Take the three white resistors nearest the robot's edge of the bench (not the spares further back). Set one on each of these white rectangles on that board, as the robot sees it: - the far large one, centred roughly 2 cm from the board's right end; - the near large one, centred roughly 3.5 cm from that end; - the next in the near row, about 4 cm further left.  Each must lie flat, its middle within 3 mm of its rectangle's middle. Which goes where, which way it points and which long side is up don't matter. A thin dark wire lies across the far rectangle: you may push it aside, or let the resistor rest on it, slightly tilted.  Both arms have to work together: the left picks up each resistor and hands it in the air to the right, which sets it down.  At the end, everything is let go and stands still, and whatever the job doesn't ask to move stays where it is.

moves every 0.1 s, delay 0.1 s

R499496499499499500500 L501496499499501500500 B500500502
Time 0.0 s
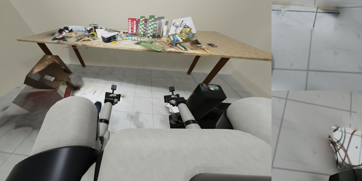C546 R583659380511569571598483501089e572601265 L443655383487566574598522498089e453602266

R497493498499498500500 L502493497498502500500
R495481497498495500500 L506482495497506500500
R490475494496492501500 L509476492495509500500
R487463492495490501460 L511464489494511500460
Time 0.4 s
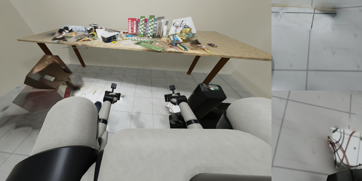C546 R582653380509570571598482505089e575601264 L444649382491567573597521493089e450601265

R486455491495489501460 L512456488494512501460
R485450491495489500460 L514450487494512501460
R485447491495489500470 L515449487494512501467
R484444492495488500485 L514445488495512501482
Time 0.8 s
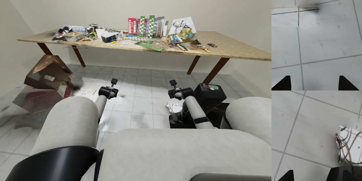C546 R577636375499576566597484519034e584597263 L450632377502574568595520476033e440596264

R484444492495488500495 L513445488494513501495
R486444492495489500500 L513446488494512501500
R485443492495489500500 L511444489495512502500
R486442493495489500500 L513444488495512501500
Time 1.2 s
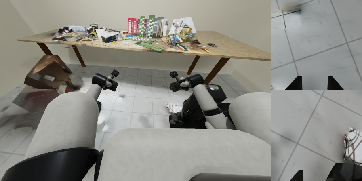C546 R571614371489580558593487535024e593588269 L457611371514579560589517458021e430586268

R487442493496489500500 L511444488494512501500
R487442492496489500500 L512443489494512502500
R489442492496490498500 L512442489495512502500
R495440494496491497500 L510442489496511502500
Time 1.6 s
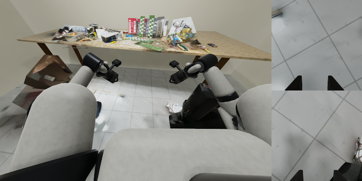C546 R562589367477584549585492553024e603568278 L465586365527584548578511438021e420566277

R492442493496491498500 L507444489495510503500
R491442492496491498500 L508444488495510503500
R491442493496491498500 L509441489495511502500
R490442492495490499500 L510442489495511501500e498418493
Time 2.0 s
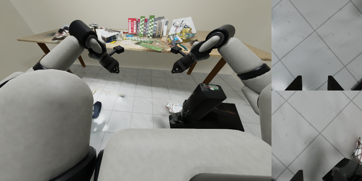C546 R558571364473587541577494563024e608545282 L470568360531587538568507427021e415543280

R490443492496490499500e498422492 L509443489496511501500
R494450495498492499500e495431488 L505448492498509502500
R496455497499493499500 L504455495498508502500
R498469499499495500500 L504471496498505501500e509465491
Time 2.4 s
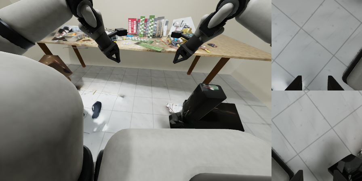C546 R554550360468590529567500574024e607519280 L475548355536590524554501416021e416517277

R498481499499497500500 L502481498500503500500e507476492
R500492500e496484494 L500490499
Re497490495 L497495500
R499498500 L497500500
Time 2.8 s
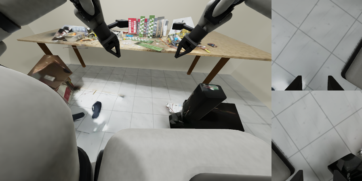C546 R553547359467591526565501576024e605511279 L476543355537590523551501414021e418510275

R501496502 L498501499
R501498501
R501498501
hold
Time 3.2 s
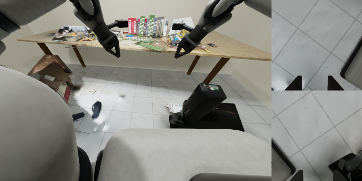C546 R553546359467591526565501576024e605510278 L476543355537590522551501414021e418509275

hold
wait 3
B504502498
B509504497
B513506495
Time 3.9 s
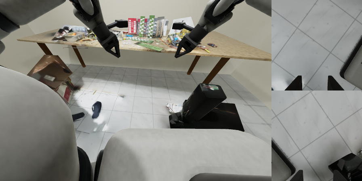C546 R553546360468591527565501576024e604510278 L475543355537590522551500414021e418509275

B516508495
B517509495
B518509494
B518509494
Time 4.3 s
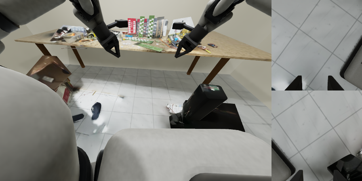C546 R555548360468591527565501576024e606512279 L477545355537590522551500414021e420511276

B518509495
B517509494
B517509494
B517509495
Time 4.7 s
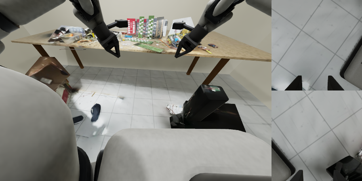C546 R556549360468591527565501576024e607513279 L478547355537590522551500414021e421513276

B517509495
B518509495
B518508494
B518508494
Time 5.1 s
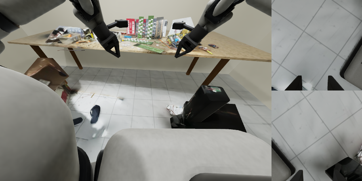C546 R557546362468591527566501575024e608510280 L479543358537590522550500413021e421510279

B517508494
B517509494
B517509494
B517509494
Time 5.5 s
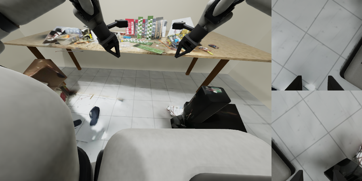C547 R555550361467591526564501576024e607513279 L478547355537590523551500414021e420513275

B518509495
B518509495
B518509494
B517509494
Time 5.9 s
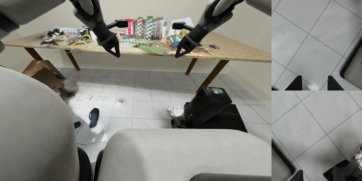C546 R556550357468591527565501576024e608514276 L479547352537590522551500414021e421513273

B517509494
B517508494
B517508494
B517508495
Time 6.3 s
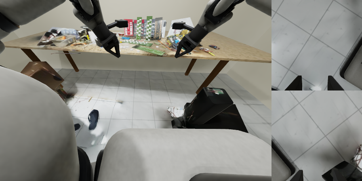C546 R556550361467591527565501576024e608514280 L479548356537590522551500414021e421514276

B517509495
B518509495
B518509494
B518509494
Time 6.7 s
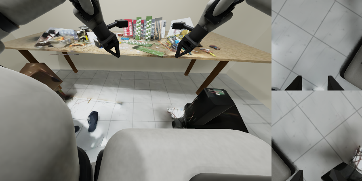C546 R557546362467591526564501577024e610510281 L480543356537590523552500415021e424510275

B518509494
B517509494
B517509494
B517509495
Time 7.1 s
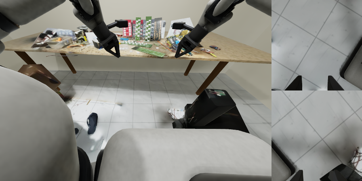C546 R557548361467591527565501576024e608512280 L479546356537590522551500414021e422512276

B517509495
B517509494
B517509494
B517508494
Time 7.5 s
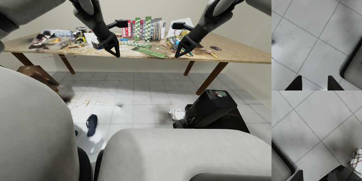C547 R560549358468591527565501576024e611513277 L482546354537590522551500414021e425513274

B518508494
B518508495
B518509495
B517509495
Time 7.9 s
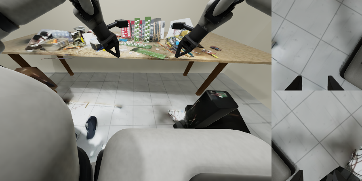C546 R554550358467591526564501577024e607513277 L477547352537590523552500414021e420513272

B517509495
B517509494
B517509494
B517509494
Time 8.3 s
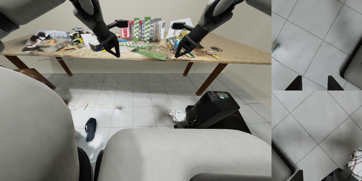C546 R555548362467591526564501577024e608512282 L478545357537590523552500415021e421511276

B517509494
B517509494
B518509494
B518509495
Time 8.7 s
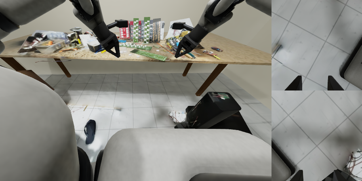C546 R555548360467591527565501576024e607512279 L478545355537590522551500414021e420511275

B518509495
B517509495
B517508494
B517508494
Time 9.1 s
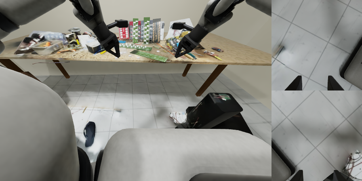C547 R555551360468591527566501575024e606515278 L478548356537590522550500413021e419514277

B517508494
B517509494
B517509494
B517509494
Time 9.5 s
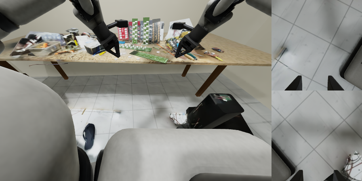C546 R553548361467591527565501576024e605512280 L476546355537590522551500414021e419512276

B518509495
B518509495
B518509494
B517509494
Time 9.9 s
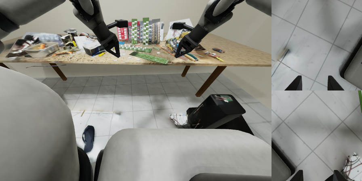C546 R555548360468591527565501576024e606512278 L477545356537590522550500414021e419511277

B517509494
B517509494
B517509495
B517509495
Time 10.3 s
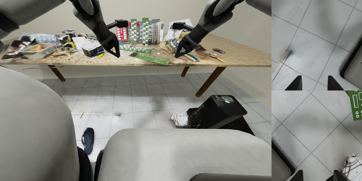C546 R557549361467591526564501576024e610513280 L480546355537590523551500414021e423512275

B517509495
B517508494
B517508494
B517508494
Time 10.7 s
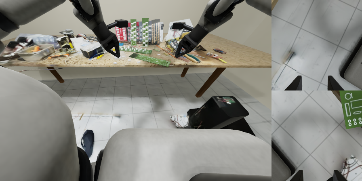C546 R552547360468591527565501576024e603511279 L474545355537590522551500414021e417511276

B517509494
B518509495
B518509495
B518509494
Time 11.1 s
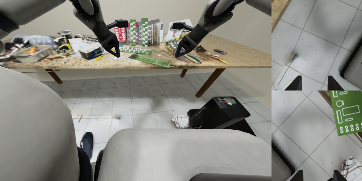C546 R555549359468591527565501576024e607513277 L478546354537590522551500414021e420512275

B517509494
B517509494
B517509494
B517509495
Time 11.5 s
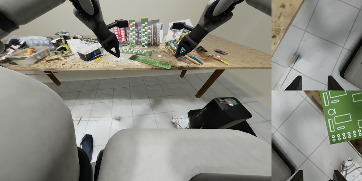C547 R557547361467591526564501576024e609511280 L480544356537590523551500414021e423510276

B517509495
B517509495
B517509494
B517509494
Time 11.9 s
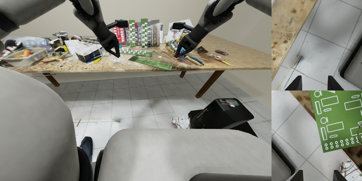C546 R555548359467591527565501576024e607512278 L478545354537590523551500414021e420511274

B517509494
B517508494
B517508495
B517508495
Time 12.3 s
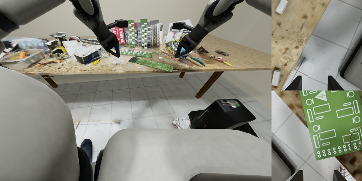C547 R556545360467591526564501577024e608509279 L478543354537590523552500414021e421509274

B518509494
B518509494
B518509494
B517509494
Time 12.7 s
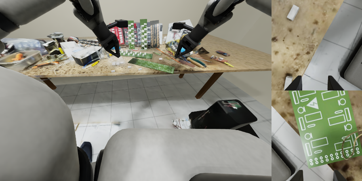C546 R554549360467591527565501576024e606513279 L476546355537590522551500414021e419512275

B517509495
B517509495
B517509494
B517509494
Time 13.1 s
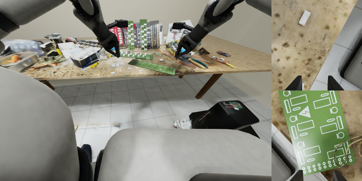C547 R559551362468591527565501576024e610515280 L482548357537590522551500414021e424514278

B517509494
B517509494
B517509495
B517509495
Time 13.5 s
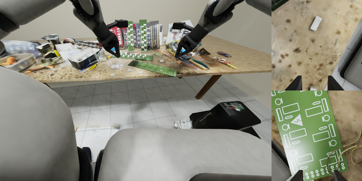C546 R558548360467591526564501576024e610512279 L481546354537590523551500414021e424512274

B517509495
B517509494
B513506496
B508504498
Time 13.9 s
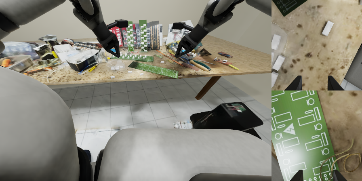C546 R555547361467591527565501576024e607511279 L477545356537590522551500414021e420511276

hold
hold
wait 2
L502503500499504501500
L504505500499508501500
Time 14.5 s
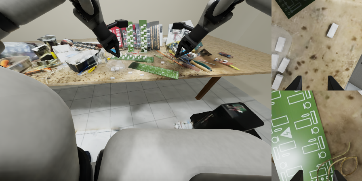C546 R555547360467591527565501576024e607511279 L477545355537590522551500414021e420511275

L507506500500513500500
L509507499501516500500
L508511499500516500500
L507512499500516500500
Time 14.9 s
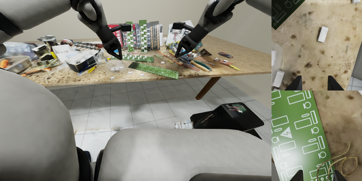C546 R555547360467591527565501576024e607511279 L481548355540591514533500406021e420511275

L507512499500516500500
L507514498499516500500
L505515499499515500500
L503517499499515500500
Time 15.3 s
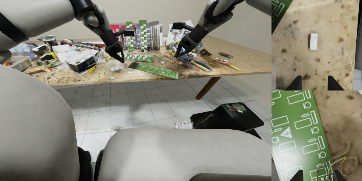C546 R555547360467591527565501576024e607511279 L484552354542591506511501401021e420512276

L502519499499509500500
L503518500
L503515501
L502509502
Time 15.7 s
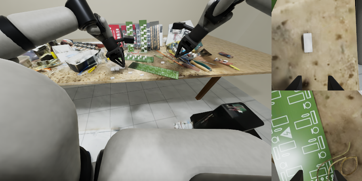C546 R555547360467591527565501576024e607511279 L484558354542591500501499400021e419515276

L502508501501499500500
L503508501
L504509500
L503508501
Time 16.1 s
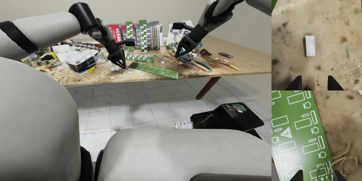C546 R555547360467591527565501576024e607511279 L485561354542591501502500400021e419516277

L504507501500499500500
L503508501
L502505501
L502503500
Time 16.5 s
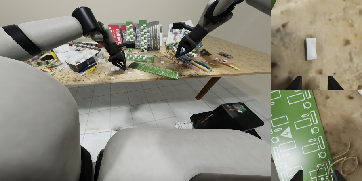C546 R555547360467591527565501576024e607511279 L485564355542591501503500400021e419517278

L502501501
hold
hold
hold
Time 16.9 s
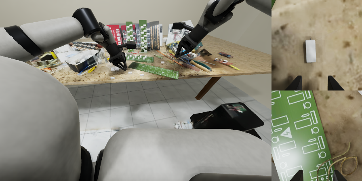C546 R555547360467591527565501576024e607511279 L486564355542591501503500400021e420518278

hold
L503505501500498500500
L505509501
L506508499
L506507500500499500500
L505505501
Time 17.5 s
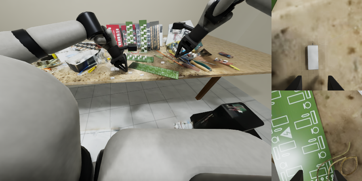C546 R555547360467591527565501576024e607511279 L487566355542591502505500400021e420519279

L506506500500499500500
L505506500
L504506500500499500500
L504507500
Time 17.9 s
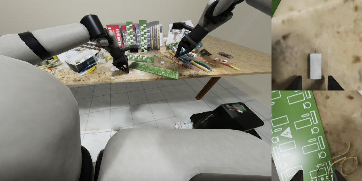C546 R555547360467591527565501576024e607511279 L489568356542591504507501400021e420520280

L503505500
L502503500
L501502500
hold
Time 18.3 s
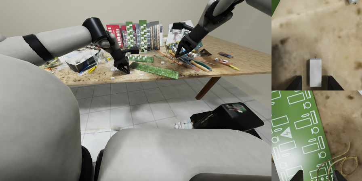C546 R555547360467591527565501576024e607511279 L489570356542591504508501400021e421521281

hold
hold
hold
L500500500500499500478
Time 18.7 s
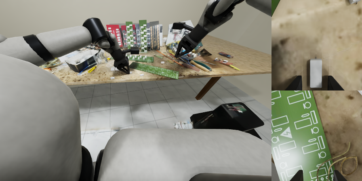C546 R555547360467591527565501576024e607511279 L489570356542591504508500400021e421521281

L500500500500499500478
L500500499500500500491
L500500499500500500492
L500500499499500500492
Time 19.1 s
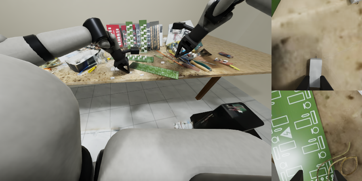C546 R555547360467591527565501576024e607511279 L489570356542591504508501400008e421521281

L500500500500500500492
R500500500499500501500 L500493500
R499500500 L500487500
R498499502497501503500 L500481501500501499492
R495499502495502505500e493490501 L501474501502502499492
R492499502493502506500e490488503 L505479503506505498492
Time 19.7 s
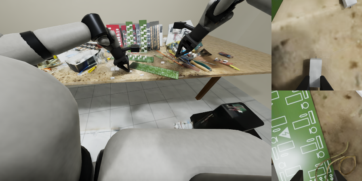C546 R556547361466591525566504575024e606511279 L490566356542591504507501400008e421520281

R489498502493501506500 L510486504508509496492
R488496504494502507500 L517492505510512495492
R488499503493502507500 L519497507511513495492
R489499503492502507500e487491506 L523498508512514495492
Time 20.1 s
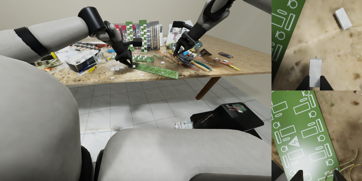C546 R553547363459589519568516572024e602508282 L496560357548587508494512401008e421520281

R489499503492502507500e485488505 L523496510513513494492
R487496503493502507500 L526495509513514494492
R485494503494501508500 L525496508512514495492
R486498502492501508500 L526496509512514495492
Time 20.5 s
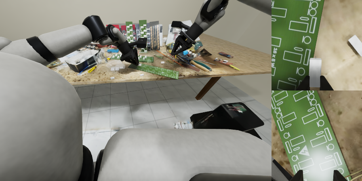C546 R550547364452587512569528567024e598506285 L505559360556582512476530408008e421525283

R488498502492502507500e484491506 L525496510513513494492
R489498503493502507500e483489505 L525496510512513494492
R487495503493501507500 L525496509512513494492
R486495503493501507500 L525495510512514494492
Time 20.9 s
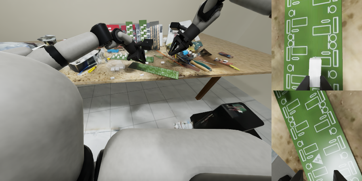C546 R546546366444583505567542561024e593504288 L515557363565575514462548421008e423531288

R488499503493502506500 L525495509512514494492
R490500502492502507500 L524496509512513494492
R492499503492502507500e482492505 L524496508513514494492
R493500503493502507500e480491505 L519496507512514494492
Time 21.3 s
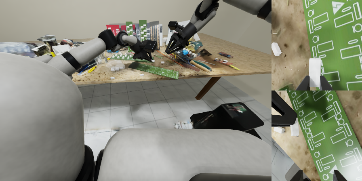C546 R543546367437577499565554554024e588504291 L524556367573567513453563439008e428539293

R492497504494502506500 L515497505512513494492
R486497503495501506500 L508498503510510495492
R487504503496500503500 L503500502507508496493
R488507499497500502500 L500500502504504498493
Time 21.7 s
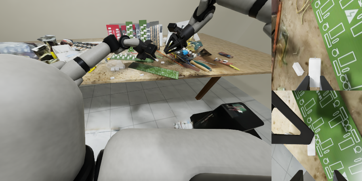C546 R540545369431572495562562548024e582502293 L529555368580560509449575458008e433544297

R491509497e495498500 L500500502
R494510497e496496498
R498507499
R495502499
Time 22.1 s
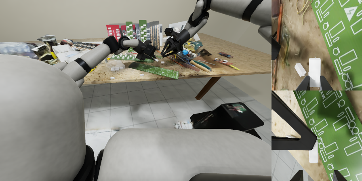C546 R537549368430571493561565545024e580502294 L529555368580559509449576460008e433545297

R495504498
R495506497
R498506497e496496497
R501505499e496495497
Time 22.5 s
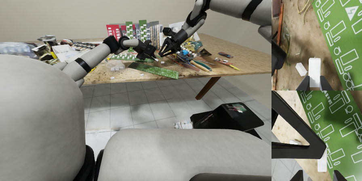C546 R534550367430571493560565547024e580502294 L529555368580559509449576460008e434545298

hold
R498495501
R498497500
R498497500
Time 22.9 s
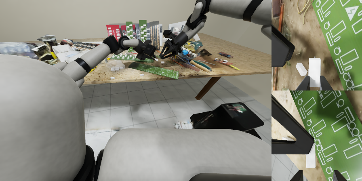C546 R536552367431572494562564546024e580501293 L529555368580559509449576461008e434545298

R498498500
R499499500
hold
hold
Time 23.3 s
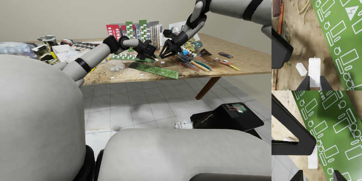C546 R536551367431572494562564546024e580501293 L529555368581559509449576461008e434545298

R497502498
R495504497
R496507497500499500500
R497509497
R499510497
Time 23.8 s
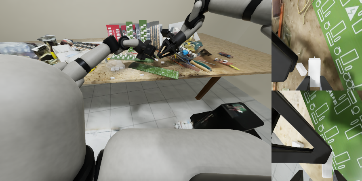C546 R532550366428569493559565548024e580501293 L529555368581559509449576461008e434545298

R501510498e497497498
R501510498e496497498
R500508498
R496502498
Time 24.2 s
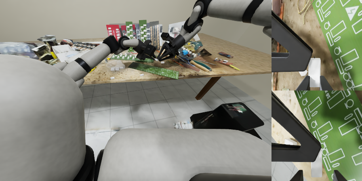C546 R532554365429570493560566546024e580501293 L529555368581559509449576461008e434545298

R501503500
R502505499
R503505500
R503505500
R503505500
R503504500
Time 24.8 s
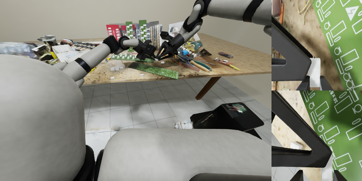C546 R531553365428569493559566547024e580501292 L529555368581559509449576461008e434545298

R502503500
R501502500
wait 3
R501503499
R502504499
R501503499
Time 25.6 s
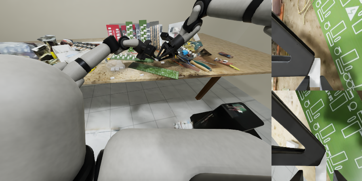C546 R531555365430571493560565547024e580501292 L529555368581559509449576461008e434545298

hold
R499501500500500501475
R500501500500500501475
R500500500500500501488
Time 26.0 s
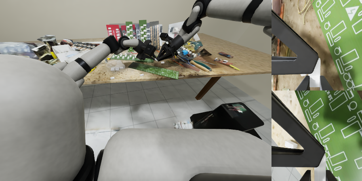C546 R531555365430571493561564547007e580501292 L529555368581559509449576461008e434545298

R499500499500500501493
R499500499500500501493
R499500499499499501493
hold
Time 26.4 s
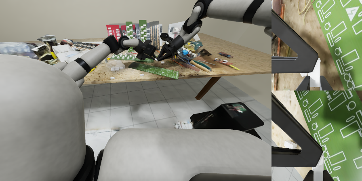C546 R532555365429570493560565547007e580501292 L530555368581559509449577461008e434545298

hold
hold
hold
L499499500500500500514
L499500500500500500514
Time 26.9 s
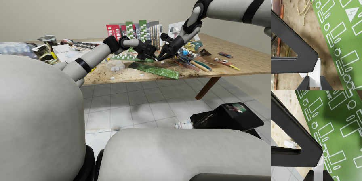C546 R532555365429570493560565547007e580501292 L530555368581559509449576461008e434545298

L500500500500500500512
R499498500
R499498501
R499498501
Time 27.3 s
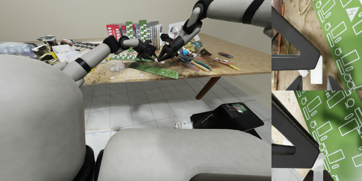C546 R532556365429570493560565547007e580501292 L530555368581558509449577461020e434545298

hold
R501498497 L497499503
R504497494501501499493 L494496506
R508497491502501497493 L490494507497496501500
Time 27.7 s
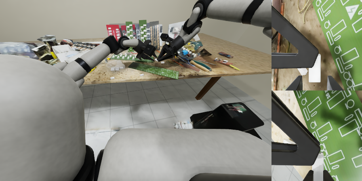C546 R531555364429570492559565547008e580501292 L529555369581558509449576460020e433545297

R514496490503502495493 L490494503494493502500
R516497491504504493493 L489495495491489503500
R515499493506504492493 L487500490489486504500
R514499493507504491493 L487502486488485505500
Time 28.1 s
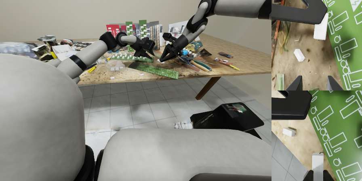C546 R535554360433575496565560547008e584497287 L525553369578561512453571447020e431542295

R514499492506504491493 L486500487488484504500
R515499491506504491493 L485499486489484504500
R515498492506504491493 L485499486489484504500
R515499491506504491493 L486500486488484504500
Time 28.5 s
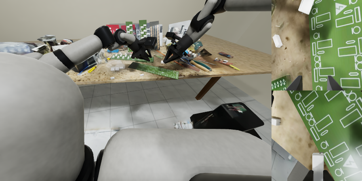C546 R540554356443582505573548548008e586493280 L520553364571568518464557426020e424534289

R514498492506504491493 L486500486489484504500
R514499491506504491493 L487500485489485504500
R515499492506504491493 L486499486488485504500
R515498491506504492493 L487499486488484504500
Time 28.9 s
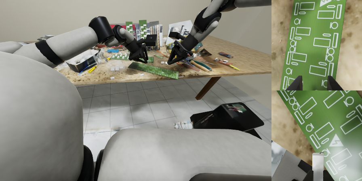C546 R545554353454588513581535547008e588489273 L515554358563575520479541411020e421527284

R515498491506505492493 L488499486489484505500
R514499491506505491493 L488499484489485504500
R514499491506504491493 L488498485489485504500
R514498491506504492493 L487499486488485504500
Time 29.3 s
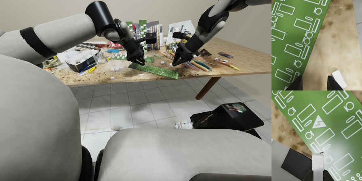C546 R550554349466591521587522545008e589486266 L510554352554582519498524403020e422521283

R515498491506505492493 L489498486489485504500
R513498493506505491493 L491499487489485504500
R510499494506504491493 L494499489489485503500
R507504496505503493493 L498501493491488502500
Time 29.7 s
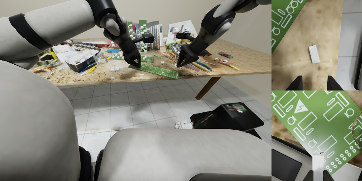C546 R554554346478593530591508541008e589484260 L504554347544588516520507402020e423517283

R506510497504503495493 L498506497493491502500e508493505
R505518499502502497493 L501512499496495501500e505494502
R504520501 L501512501499497501500
R504518503 L503511501
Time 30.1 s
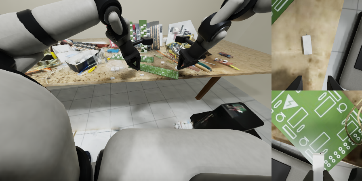C546 R555558345483592535592502539008e589484258 L503558346540590514532501405020e425516285

R505514501 L503508499
R505512501 L502509499
R504510504 L503509500499499500500e502495499
R505512504e496500504 L503510500e503494498
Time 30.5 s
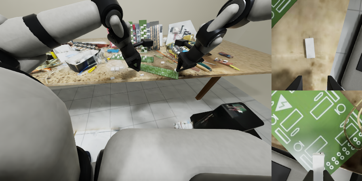C546 R556562346483592535592502539008e589485260 L504562346540591513533500405020e426517286

R505511503e495499504 L502505501
R504508503 L503500503
R502502506 L503504502501499500500
R503503507 L503506503
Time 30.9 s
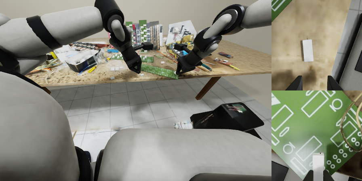C546 R558566347485593534592501538008e589485261 L504563347540591514533500406020e426516285

R503503506 L503506501e502497500
R502504503 L501504500e502495498
R500502502
L501496502
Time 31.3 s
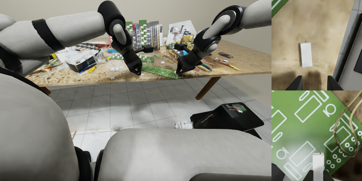C546 R559566348485593534592501538008e588485262 L505566346539591513534499406020e427516286

L502498501
L501498501
hold
hold
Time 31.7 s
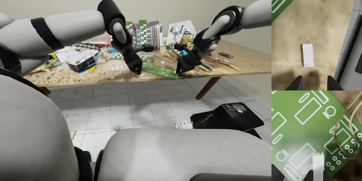C546 R558566348485593534592501538008e588485262 L505565347540591514534500406020e427515286

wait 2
R501503501 L502504501500498500500
R501506503 L503508503500496500500
R502509505 L505512504500496500500
R502510505 L505514503499496500500
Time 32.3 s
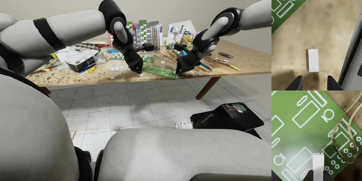C546 R559567350485593535592501538008e588486263 L506565348539590517537502407020e428516287

R502507503 L503510501e504500503
R502504504 L502508500e503497501
R503502506 L501507502500499500500
R502501504 L501504502
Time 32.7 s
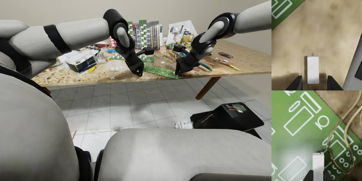C546 R560569352485593535592501538008e588487265 L507569349539591517540500408020e429518288

R502501503 L502504500
R502502505 L502504499
R501501504 L501504499
R500501502 L500503499e501495498
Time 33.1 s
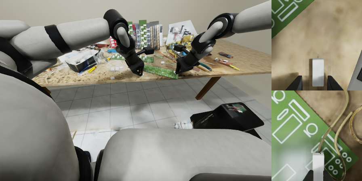C546 R561570354485592535593500538008e588487267 L507569350539590518541501409020e429517288

R500501502 L500503499e502494498
hold
hold
R499501498
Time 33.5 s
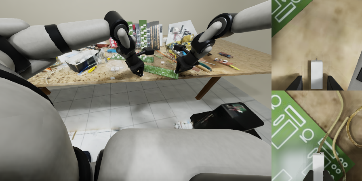C546 R561570355485592536593500538008e588487268 L507570350539590518541500409020e429517288

R499501498
R499501498
hold
hold
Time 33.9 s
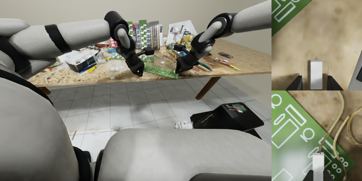C546 R561570355485592535592500538008e588487268 L507570349539590518540500409020e429517288

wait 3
R500500500
R501499500
hold
hold
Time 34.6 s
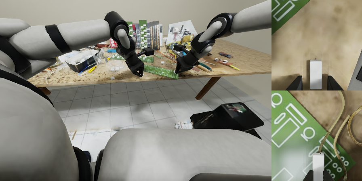C546 R561570355485593535592501538008e588487268 L507570349539590517540500409020e429517288

R500499500500500500528 L500500500500500500479
R500499500500500500528 L500500500500500500479
R500499500501499500523 L500500500500500500492
R499499501501499500505 L500500500500500500493
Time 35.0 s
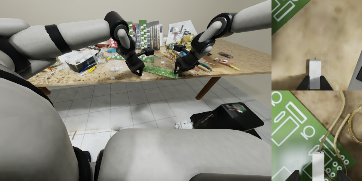C546 R561570354485593534592500538034e588487268 L507570349539590518540500409008e429516288

L500500500500500500493
hold
hold
R500497500 L500494500
R501494500 L500487500
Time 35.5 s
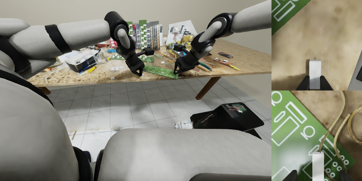C546 R561570354485593534592500539034e588487268 L507570350539590518541500409008e429516288

R500485501 L501480499
R499477501 L501477500501502500493
R499474503501500501500 L503483502504506499493
R499476502500500502500 L503489504507509499493
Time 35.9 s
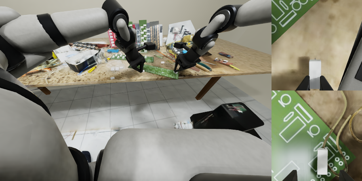C546 R560565354484593534592501540034e587486267 L508563350540590518538501408008e430513287

R497484503498499504491 L506494505509512498493
R495489505497498506491e504505507 L507496507510514497493
R492492506496497507494e504507511 L509499508511515497493
R491497505494497508500 L509500508510515498493
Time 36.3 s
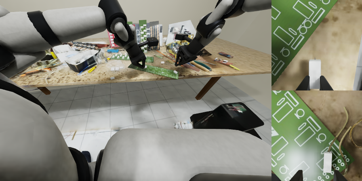C546 R556556356475592531590510543025e587486267 L512559354548585524519516403008e428513285

R493497507494498507500 L509501507510515498493
R489494508495498507500 L510499508510516497493
R484493507495496508500 L510500508510516497493
R487494507494496508500 L510501509510515498493
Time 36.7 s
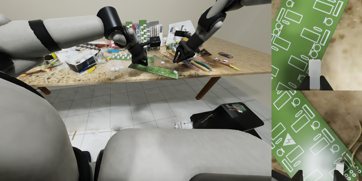C546 R554554359466591524587521544025e587488271 L516557356556579524500529404008e426514284

R490496507494497508500 L509501510510514498493
R488496507495497508500 L510500509510515497493
R487495507495497508500 L510500509510515497493
R487494507495497507500 L511499510511515497493
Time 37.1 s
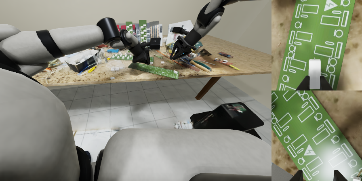C546 R549550362453587515581535547025e584490278 L520557361564573524480546413008e426519285

R487495507494497507500 L513499509511516497493
R487495506494496508500 L513500509510516497493
R487495507494497508500 L512500509510515497493
R487496507494497508500 L513499509511515497493
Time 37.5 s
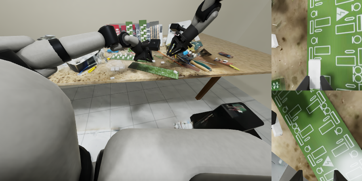C546 R545547364445583508575545548025e581492283 L524555364571567521466558426008e427524289

R488496506495497508500 L512499507511516497492
R489498504495497508500 L511500507510516497492
R493499504495497507500 L509501505510515498492
R494500505495497507500 L508501503510514498492
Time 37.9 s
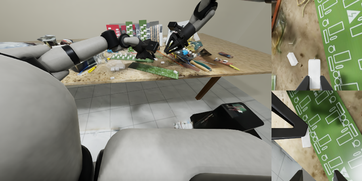C546 R541545367436576500567556548025e578495288 L528554368577562514454570446008e430530293

R491504504495498506500 L505501501507511498492
R488508503496498505500 L502502501505508498492
R488511500498499503500 L501502500503505499492
R491510499e495501501 L501502500
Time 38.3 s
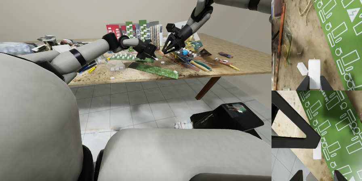C546 R537546368430571494561564547025e575497292 L529554368581558509449576460008e433534297

R495509498e496499499
R498507499
R495502500
R496504499
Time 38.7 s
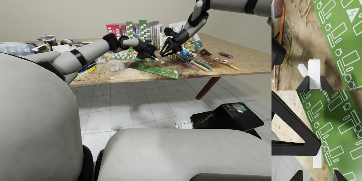C546 R535549367429570494560566546025e575498292 L530554368581558509449577461008e433535297

R495506497
R498506498
R502504500
R503503501
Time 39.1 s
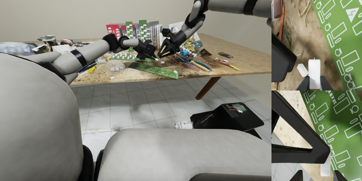C546 R533550366429570493560565546025e575498292 L530554368581558509449577461008e433535297

R502502501
R502502501
R502502500
R501502500
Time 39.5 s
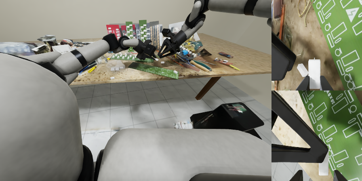C546 R533550367429570494560565546025e575498292 L530554368581558509449577461008e433535297

hold
hold
hold
R499502499
R498505498
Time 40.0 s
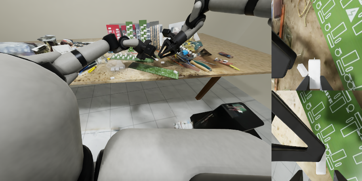C546 R533551367429570494560565546025e575498292 L530554368581558509449577461008e433535297

R498507497
R499507497
R499507497
R499507497499499500500
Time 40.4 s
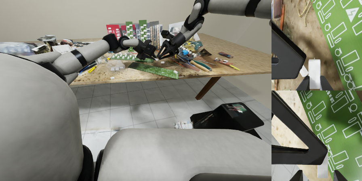C546 R532552366429570494560564547025e576498291 L530554368581558509449577461008e433535297

R499508497
R499506498
R500504499
hold
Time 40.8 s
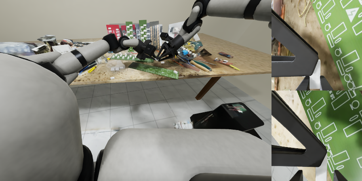C546 R531554365429570493560565547025e577498291 L530554368581558509449577461008e433535297

hold
R501501500500501500475
R501501500500501500475
R501501500500500500488
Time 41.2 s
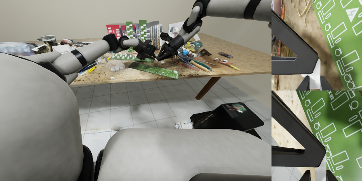C546 R531554365429571493560565547010e577498291 L530554368581558509449577461008e433535297

R499500499500500500493
R499500500500500500493
R500500500500500500493
L500500500500500500514
L500500500500500500514
L500500500500500500512
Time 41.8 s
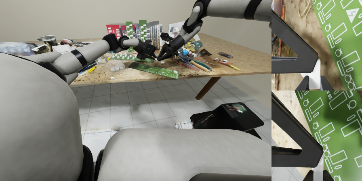C546 R532555365429571494560565547008e577498291 L530554368581558508449577461019e433535297

hold
hold
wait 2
R502499497 L496498503
R504497494 L493496506499499500500
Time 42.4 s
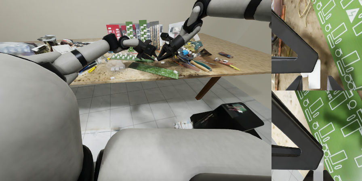C546 R532555365429571493560565547008e578498291 L529554368581558508449577461020e433535297

R507496492501501498493 L486494505497495501500
R509495493503502495493 L482493501494493501500
R507494495505502493493 L473496494491489503500
R505495497506502493493 L468499489489486505500
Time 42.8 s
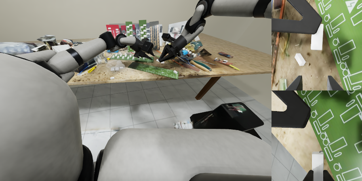C546 R534555361432573495563562547008e580496288 L524553370580559510451573453020e431533294

R504497497506502492493 L465500483489486505500
R504497497506503492493 L463497484490485504500
R503497498505502495493 L474498490494490503500
R503497498505502495493 L475498490494490503500
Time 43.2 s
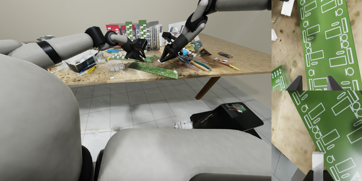C546 R535554360440580502570552549007e581493284 L511553364573567515457562434020e422523284

R505498498505502493493 L473499486491488503500
R503498498503502495493 L477498488493491502500
R503496499504502495493 L475497490493490503500
R504498497505502493493 L471500486491487503500
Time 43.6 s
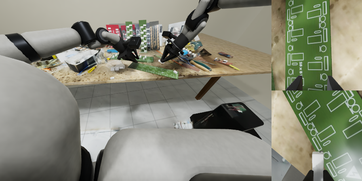C546 R536554359446584507575544549007e581491281 L502553360569570518466553422020e418517275

R503498497504502495493 L478499487493491503500
R502495499505502495493 L474498489493490503500
R505498499505502493493 L472500484490488503500
R503498498504501495493 L477500487493491503500
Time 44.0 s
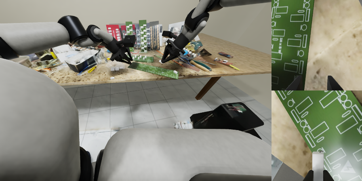C546 R537555358453587512579536549007e581488278 L493554355563575518476542412020e417512267

R502496498504502495493 L475497490494490503500
R505498497505503493493 L472500484490488503500
R503497498504502495493 L479499486492491503500
R502496498504502495493 L476497488493490503500
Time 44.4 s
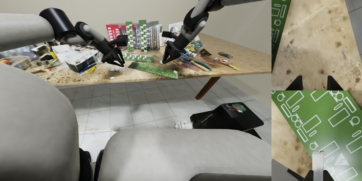C546 R538555356460590517583527549007e580486275 L482554350557580518488530406020e416507259

R505497498505502493493 L473499484491488503500
R503498497504501495493e505499494 L479500487493491502500
R502497499505502495493e505499495 L476498488493490503500
R503497499505503494493 L472499484490488503500
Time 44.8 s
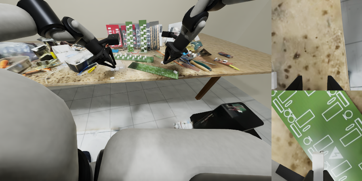C546 R539554355469592524586516548007e580485272 L472554345550585517502519402020e416503251

R501498498503502495493 L480499487493491502500
R502497498504502495493 L482498490493490503500
R502498498506502493493 L481500488490488503500
R502503497505501493493 L485503490490489503500
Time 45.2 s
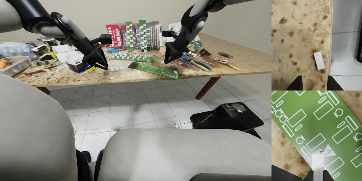C546 R541554355476593529588509546007e580484271 L464554341545588515515509402020e417502247

R501505500504501495493 L490507493493491502500
R502513500502502497493 L498513497496494501500
R502518498 L501515499498497500500
R501516498500501499493 L503513500
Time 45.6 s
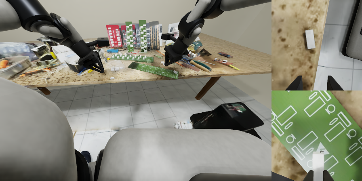C546 R542558354482592534589501545007e580483269 L459557339540591512527501404020e417501247

R502513499 L505513500499499500500
R503512499500502499493 L505511501
R503511498 L505509501
R503509498500502500493 L504508500
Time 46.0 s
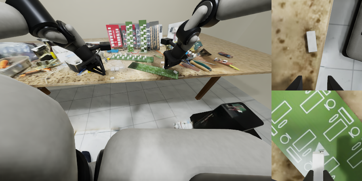C546 R542563354483593534590501543007e580484270 L460561339540591512528500404020e417502249

R502507499 L503507500
R504507499 L504507500500499499500
R505507498500502500493 L504507501
R505507498e497498498 L505506501
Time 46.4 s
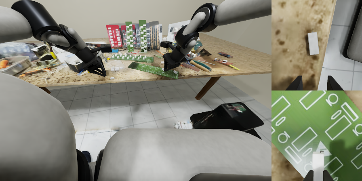C546 R542565353483592534590501543007e580484270 L460563340540591513529501404020e417503249

R504504500e496498499 L503504500
L502502500
R494496501 L501502499
R495496501 L502502499
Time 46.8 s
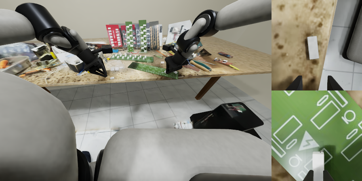C546 R546568352485593533592500540007e581484270 L461564340541591512529500404020e416503250

R496496502 L501501500
R496497501
R498498501
hold
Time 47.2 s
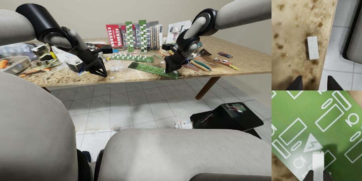C546 R545567352484593534591500541007e580484270 L461564340541590513529500404020e416503250

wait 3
R501501500500501500493 L503505501500497500500
R502502500 L506509502500495500500
R502502500 L506507501
R503504500500502499493 L505506501500498500500
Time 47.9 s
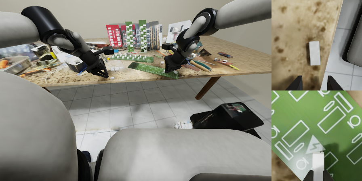C546 R544567352484593534591501541007e580484270 L463566340540590514533500406020e416504251

R504505499 L504505503501497501500
R504505499 L506506502500497500500
R505505499 L506506501
R506506499 L504506501500498500500
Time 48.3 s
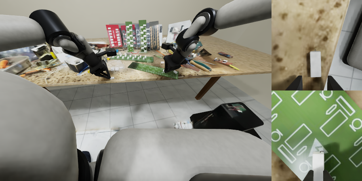C546 R543567353483592535592502540007e580484270 L464568341540590516536501407020e416504253

R506506498499502498493 L503507501500497500500
R507506498 L503505501
R506506498 L501504500
R506506498 L500502500
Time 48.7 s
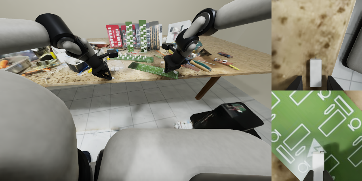C546 R544567353483592535592502539007e580484270 L465570342539590517539500408020e416505254

R506506498
R506506498
R503505498
R502503499
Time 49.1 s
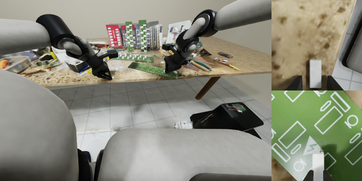C546 R545568353485593535592501539007e580484270 L465570342539590517539500408020e416505254

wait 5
R501501499
R501502499
R502502500501501500493
R501502499
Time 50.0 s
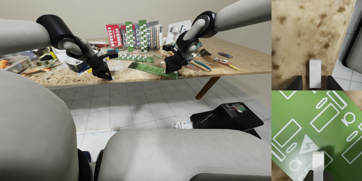C546 R545569353485593535593500538007e580484270 L465570342539590517539500408020e416505254

R500502498
hold
hold
hold
R499500500500500501528 L500500500500500500479
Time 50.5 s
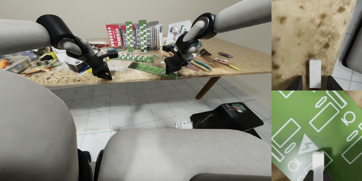C546 R545569352486593535593500538007e580484270 L465570342539590517539500408020e416505254

R499500500500500501528 L500500500500500500479
R500500500500500501523 L500500500500500500492
R500500500500500500505 L500500500500500500493
L500500500500500500493
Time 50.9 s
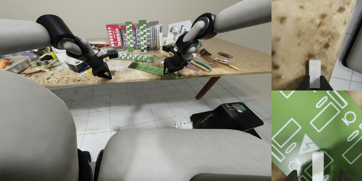C546 R545569352486593535593500538034e580484270 L465570342539590517539500408008e416505254

L500500500500500500493
hold
R499497500 L500494500
R499495500 L500487500
R500485500 L500480500500501500493
R500478500 L501475502502502500493
R499471503500500502500 L506481504505505499493
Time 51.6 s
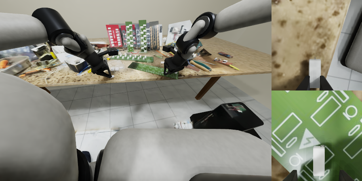C546 R546567351487593533593500538034e580484269 L466564342540590517537501407008e417504253

R499471505 L511488505507508498493
R499481504498499505491 L519493508509512498493
R497488505497497507491 L524495511510514498493
R498490509497496508494 L529497513511516497493
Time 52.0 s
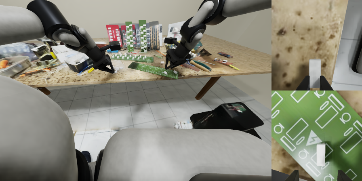C546 R544559353480593531592507540025e580483268 L472560344545587521524511403008e417504254

R501494509496497507500 L533498515511516497493
R500492509495497508500 L534497515511516497493
R498490509495497508500 L535496516512516497493
R498491510495497508500 L534497516512515497493
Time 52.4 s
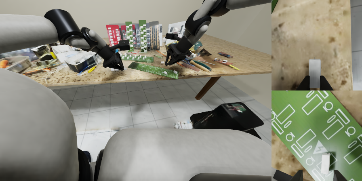C546 R544556356469592525589518542025e581485271 L485559349553582523504524403008e417507259

R498493510495496508500e505511515 L533497516511515497493
R497493509495496508500e505511515 L534497515511516497493
R497494508495497508500 L534497515511515497493
R501494509495497507500 L535498515511515497493
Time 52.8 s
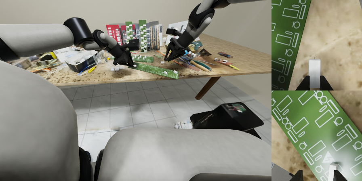C546 R543552359458589518584531545025e583488277 L498558355561576523485540409008e418512269

R497492510495496508500 L535497515511516496493
R495492509495496508500 L535497515511516496493
R497494508495497508500 L534498514511515497493
R497494508495497508500 L535497514511516497493
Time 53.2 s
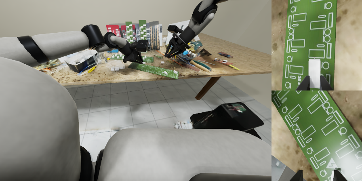C546 R542549363446584509576544547025e582492283 L513556361570569521467556424008e421521281

R497493509495497508500 L536496514511516497493e516530531
R496494508495496508500 L533498513511516497493e517531529
R496495506495496507500 L530501509510516496493
R498498503496498504500 L517503505505509498493
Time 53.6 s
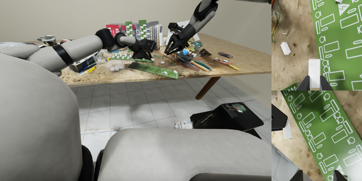C546 R542546366438578502569554548025e580495287 L524554366576563516456568441008e427529290

R496499503496499505500 L511500504505509498493
R495498504496498507500 L511498504509512498493
R493502505496498506500e485503509 L508499505508510498493
R490506504497498504500e485503508 L505503500505508499493
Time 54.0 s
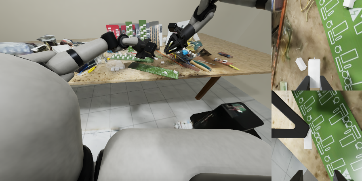C546 R541545368431573496563562546025e578497291 L529553368580559511451575455008e431535295

R489508500 L500502501503505500493
R489504498 L499500502
R494505499
R497505499
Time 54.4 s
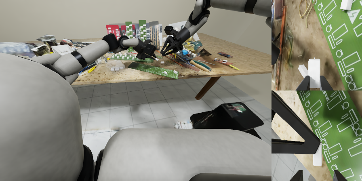C546 R536548368429571493560565546025e575498292 L530554368581558509449577461008e433537297

R499506499
R499507498
R498508498
R500506499
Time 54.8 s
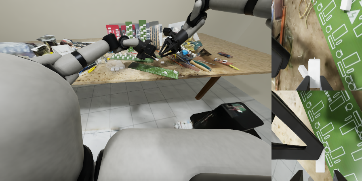C546 R534550367429570493560565547025e576498292 L530554368581558509449577461008e433537297

R502503500
R502501501e496497499
R502501501e496497499
R502499501
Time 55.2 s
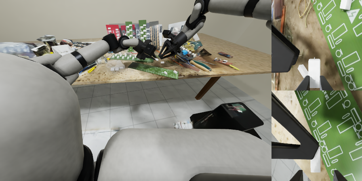C546 R536553366431572493562564545025e576498292 L529554368581558509449577461008e433537297

R497495501
R499496500
R500499500
hold
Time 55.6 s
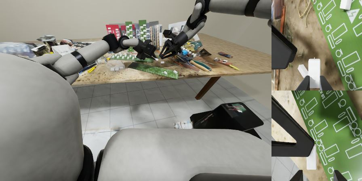C546 R535552367430571494562564546025e576498292 L529554368581558509449577461008e433537297

hold
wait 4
R498502499
R496504498
R496506497
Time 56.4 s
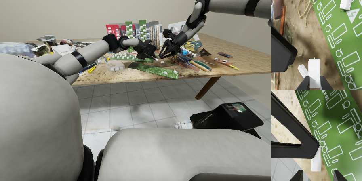C546 R534551366429570494560565546025e576498292 L529554368581558509449577461008e433537297

R497507497
R497506497
R499506497
R499507497
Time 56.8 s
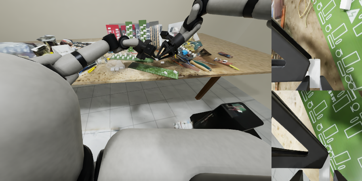C546 R531553365429570493560565546025e576498292 L529554368581558509449577461008e433537297

R501505499
R502503500
R503503500
R503503500
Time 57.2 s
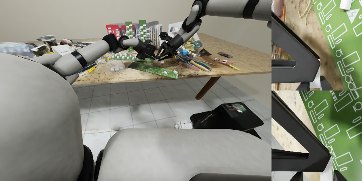C546 R530554364429570493560565546025e576498291 L529554368581558509449577461008e433537297

R503503500
R503502500
R503502500
R502502500
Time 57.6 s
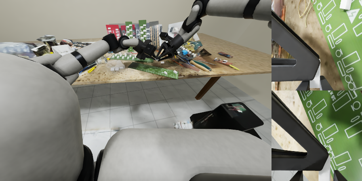C546 R530554365429571493560565546025e577498291 L529554368581558509449577461008e433537297

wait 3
R502501500
R503501501
R503501501
R502501501
R502501500500500501475
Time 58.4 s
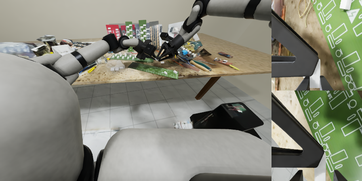C546 R531554365430571494561564547025e577498291 L529554368581558509449577461008e433537297

R501501500500500501475
R501501500499500501488
R500501500499500501493
R500501499499500501493
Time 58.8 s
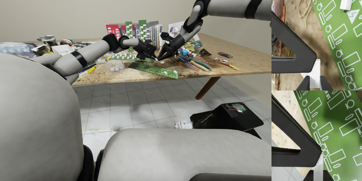C546 R532554365430571494561564547007e577498291 L530554368581558508449577461008e433537297

R499501499500500501493
hold
hold
hold
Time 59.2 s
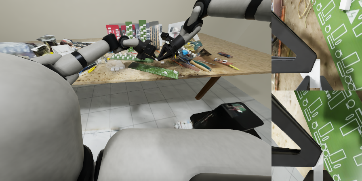C546 R532554365429571494560565547007e578498291 L530554368581558508449577461008e433537297

hold
L500500500500500500514
L500500500500500500514
L500500500500500500512
hold
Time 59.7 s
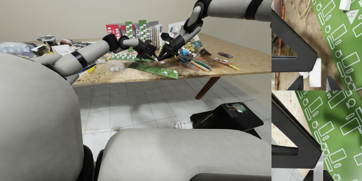C546 R532555365429570494560565546007e578498291 L530554368581558508449577461020e433537297

hold
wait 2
R503498497500500499493 L497499504
R506496494501500498493 L494496507
R514496488505502492493 L487492507
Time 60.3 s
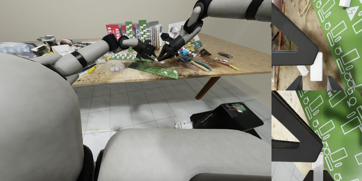C546 R532555363430571493560565546007e579497289 L528554370580559509449576461020e433537297

R520493486509504487493 L484489503
R521492486511505484493 L479489498
R520493489512505484493 L476490495
R518495488512505484493 L474491493
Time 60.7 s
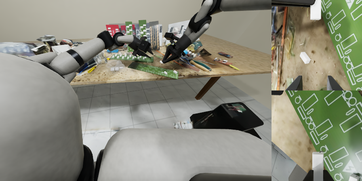C546 R540555357446584506575545549007e583491279 L521551370581558508449577461020e431535295

R518495489512505484493 L477490491
R518494489512505483493 L477490491
R518494489512505483493 L476490492
R514498491512504484493 L481492493
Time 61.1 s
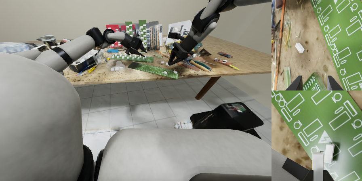C546 R546555352465591520585522548007e584486270 L513547367581558508449577461020e426532291

R511502495511504485493e502495484 L486494495
R506510498507503491493e504500494 L494497496
R503515499504503496493 L498498497
R504514500502502498493 L500499498
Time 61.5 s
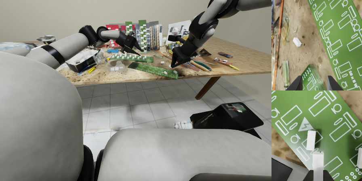C546 R549558350481593532589502546008e585484264 L508546366581558509449577460020e424531289

R504512499500502499493 L501499498
R503509500 L500499498
R504509499
R504509499
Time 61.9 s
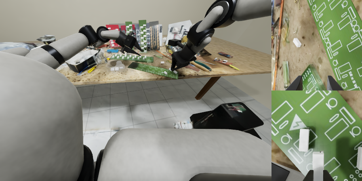C546 R551563349483593533590501544008e586484265 L508546366581558509449577461020e424530288

R504506501501501500493
R504506500501502500493
R505506499500502499493
R504505499
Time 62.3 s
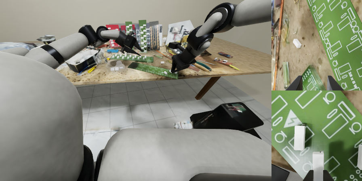C546 R552565349483593534591501542008e586485265 L508545366581558508449577461020e424530288

R503503500
R501502500
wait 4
R502502500500501500493
R503504500
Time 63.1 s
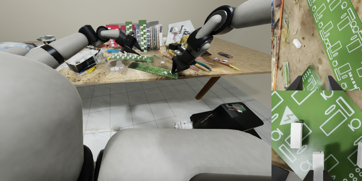C546 R552566349484593534591501542008e587485265 L508545366581558508449577461020e424530288

R503505499500502500493
R503505499
R502504499
R502503499500501500493
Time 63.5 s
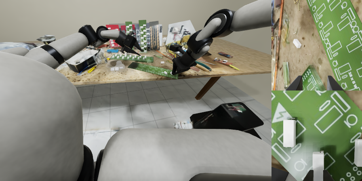C546 R554568349485593534592501540008e587486265 L508545366581558508449577461020e424530288

R501502499
hold
hold
Re496497499
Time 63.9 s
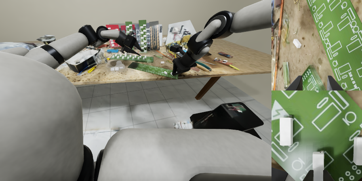C546 R554568348485593534592500539008e587486265 L508545366581558508449577461020e424530288

Re496497499
hold
R497499500
R498499501
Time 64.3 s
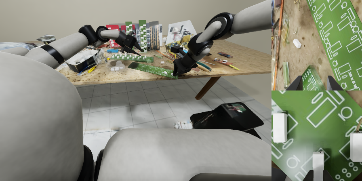C546 R555569348486593534592500538008e587485264 L508545366581558508449577461020e424530288

hold
hold
hold
hold
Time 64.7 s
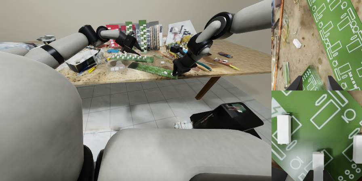C546 R554569348485593534592500539008e587485265 L508545366581558508449577461020e424530288

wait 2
R500501500500501500528
R500501499500501500528
R501501500500500500523
R501501500500500500505
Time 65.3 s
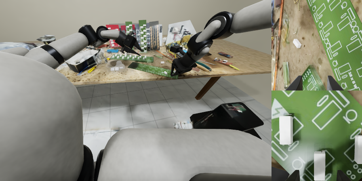C546 R554569348485593534592501538032e586485264 L508545366581558508449577461020e424530288

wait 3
R501498500
R500495500
R501487500
R500479500
R493473500
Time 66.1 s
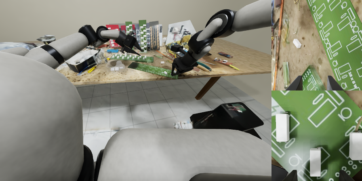C546 R555567348486593534592500538034e586485264 L508545366581558508449577461020e424530288

R485470500
R481474499
R480479498
R481484498
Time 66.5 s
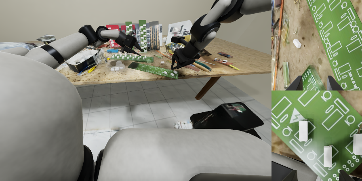C546 R551558348484593534593502538034e584482262 L508545366581558508449577461020e424530288

R484485499
R490490499e489494497
R495495499e491495497
R499498500
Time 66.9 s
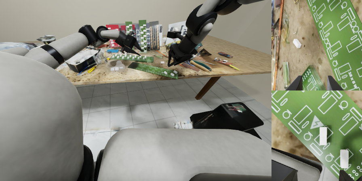C546 R546553347485593535592500538034e581480261 L508545366581558508449577461020e424530288

hold
R498500499
R498500499
hold
hold
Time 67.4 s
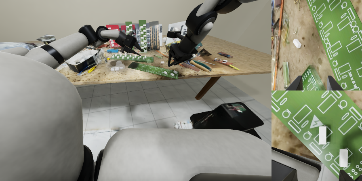C546 R546553347485593534592500538034e580480261 L508545366581558508449577461020e424530288

hold
hold
hold
hold
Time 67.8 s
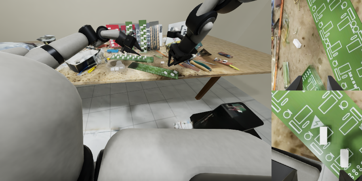C546 R546553347485593534592501538034e580480261 L508545366581558508449577461020e424530288

hold
hold
hold
hold
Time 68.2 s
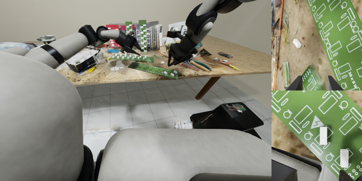C546 R546553347485593534592501538034e580480261 L508545366581558508449577461020e424530288

hold
hold
hold
hold
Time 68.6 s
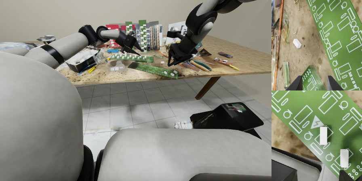C546 R546553347485593534592501538034e580480261 L508545366581558508449577461020e424530288

done
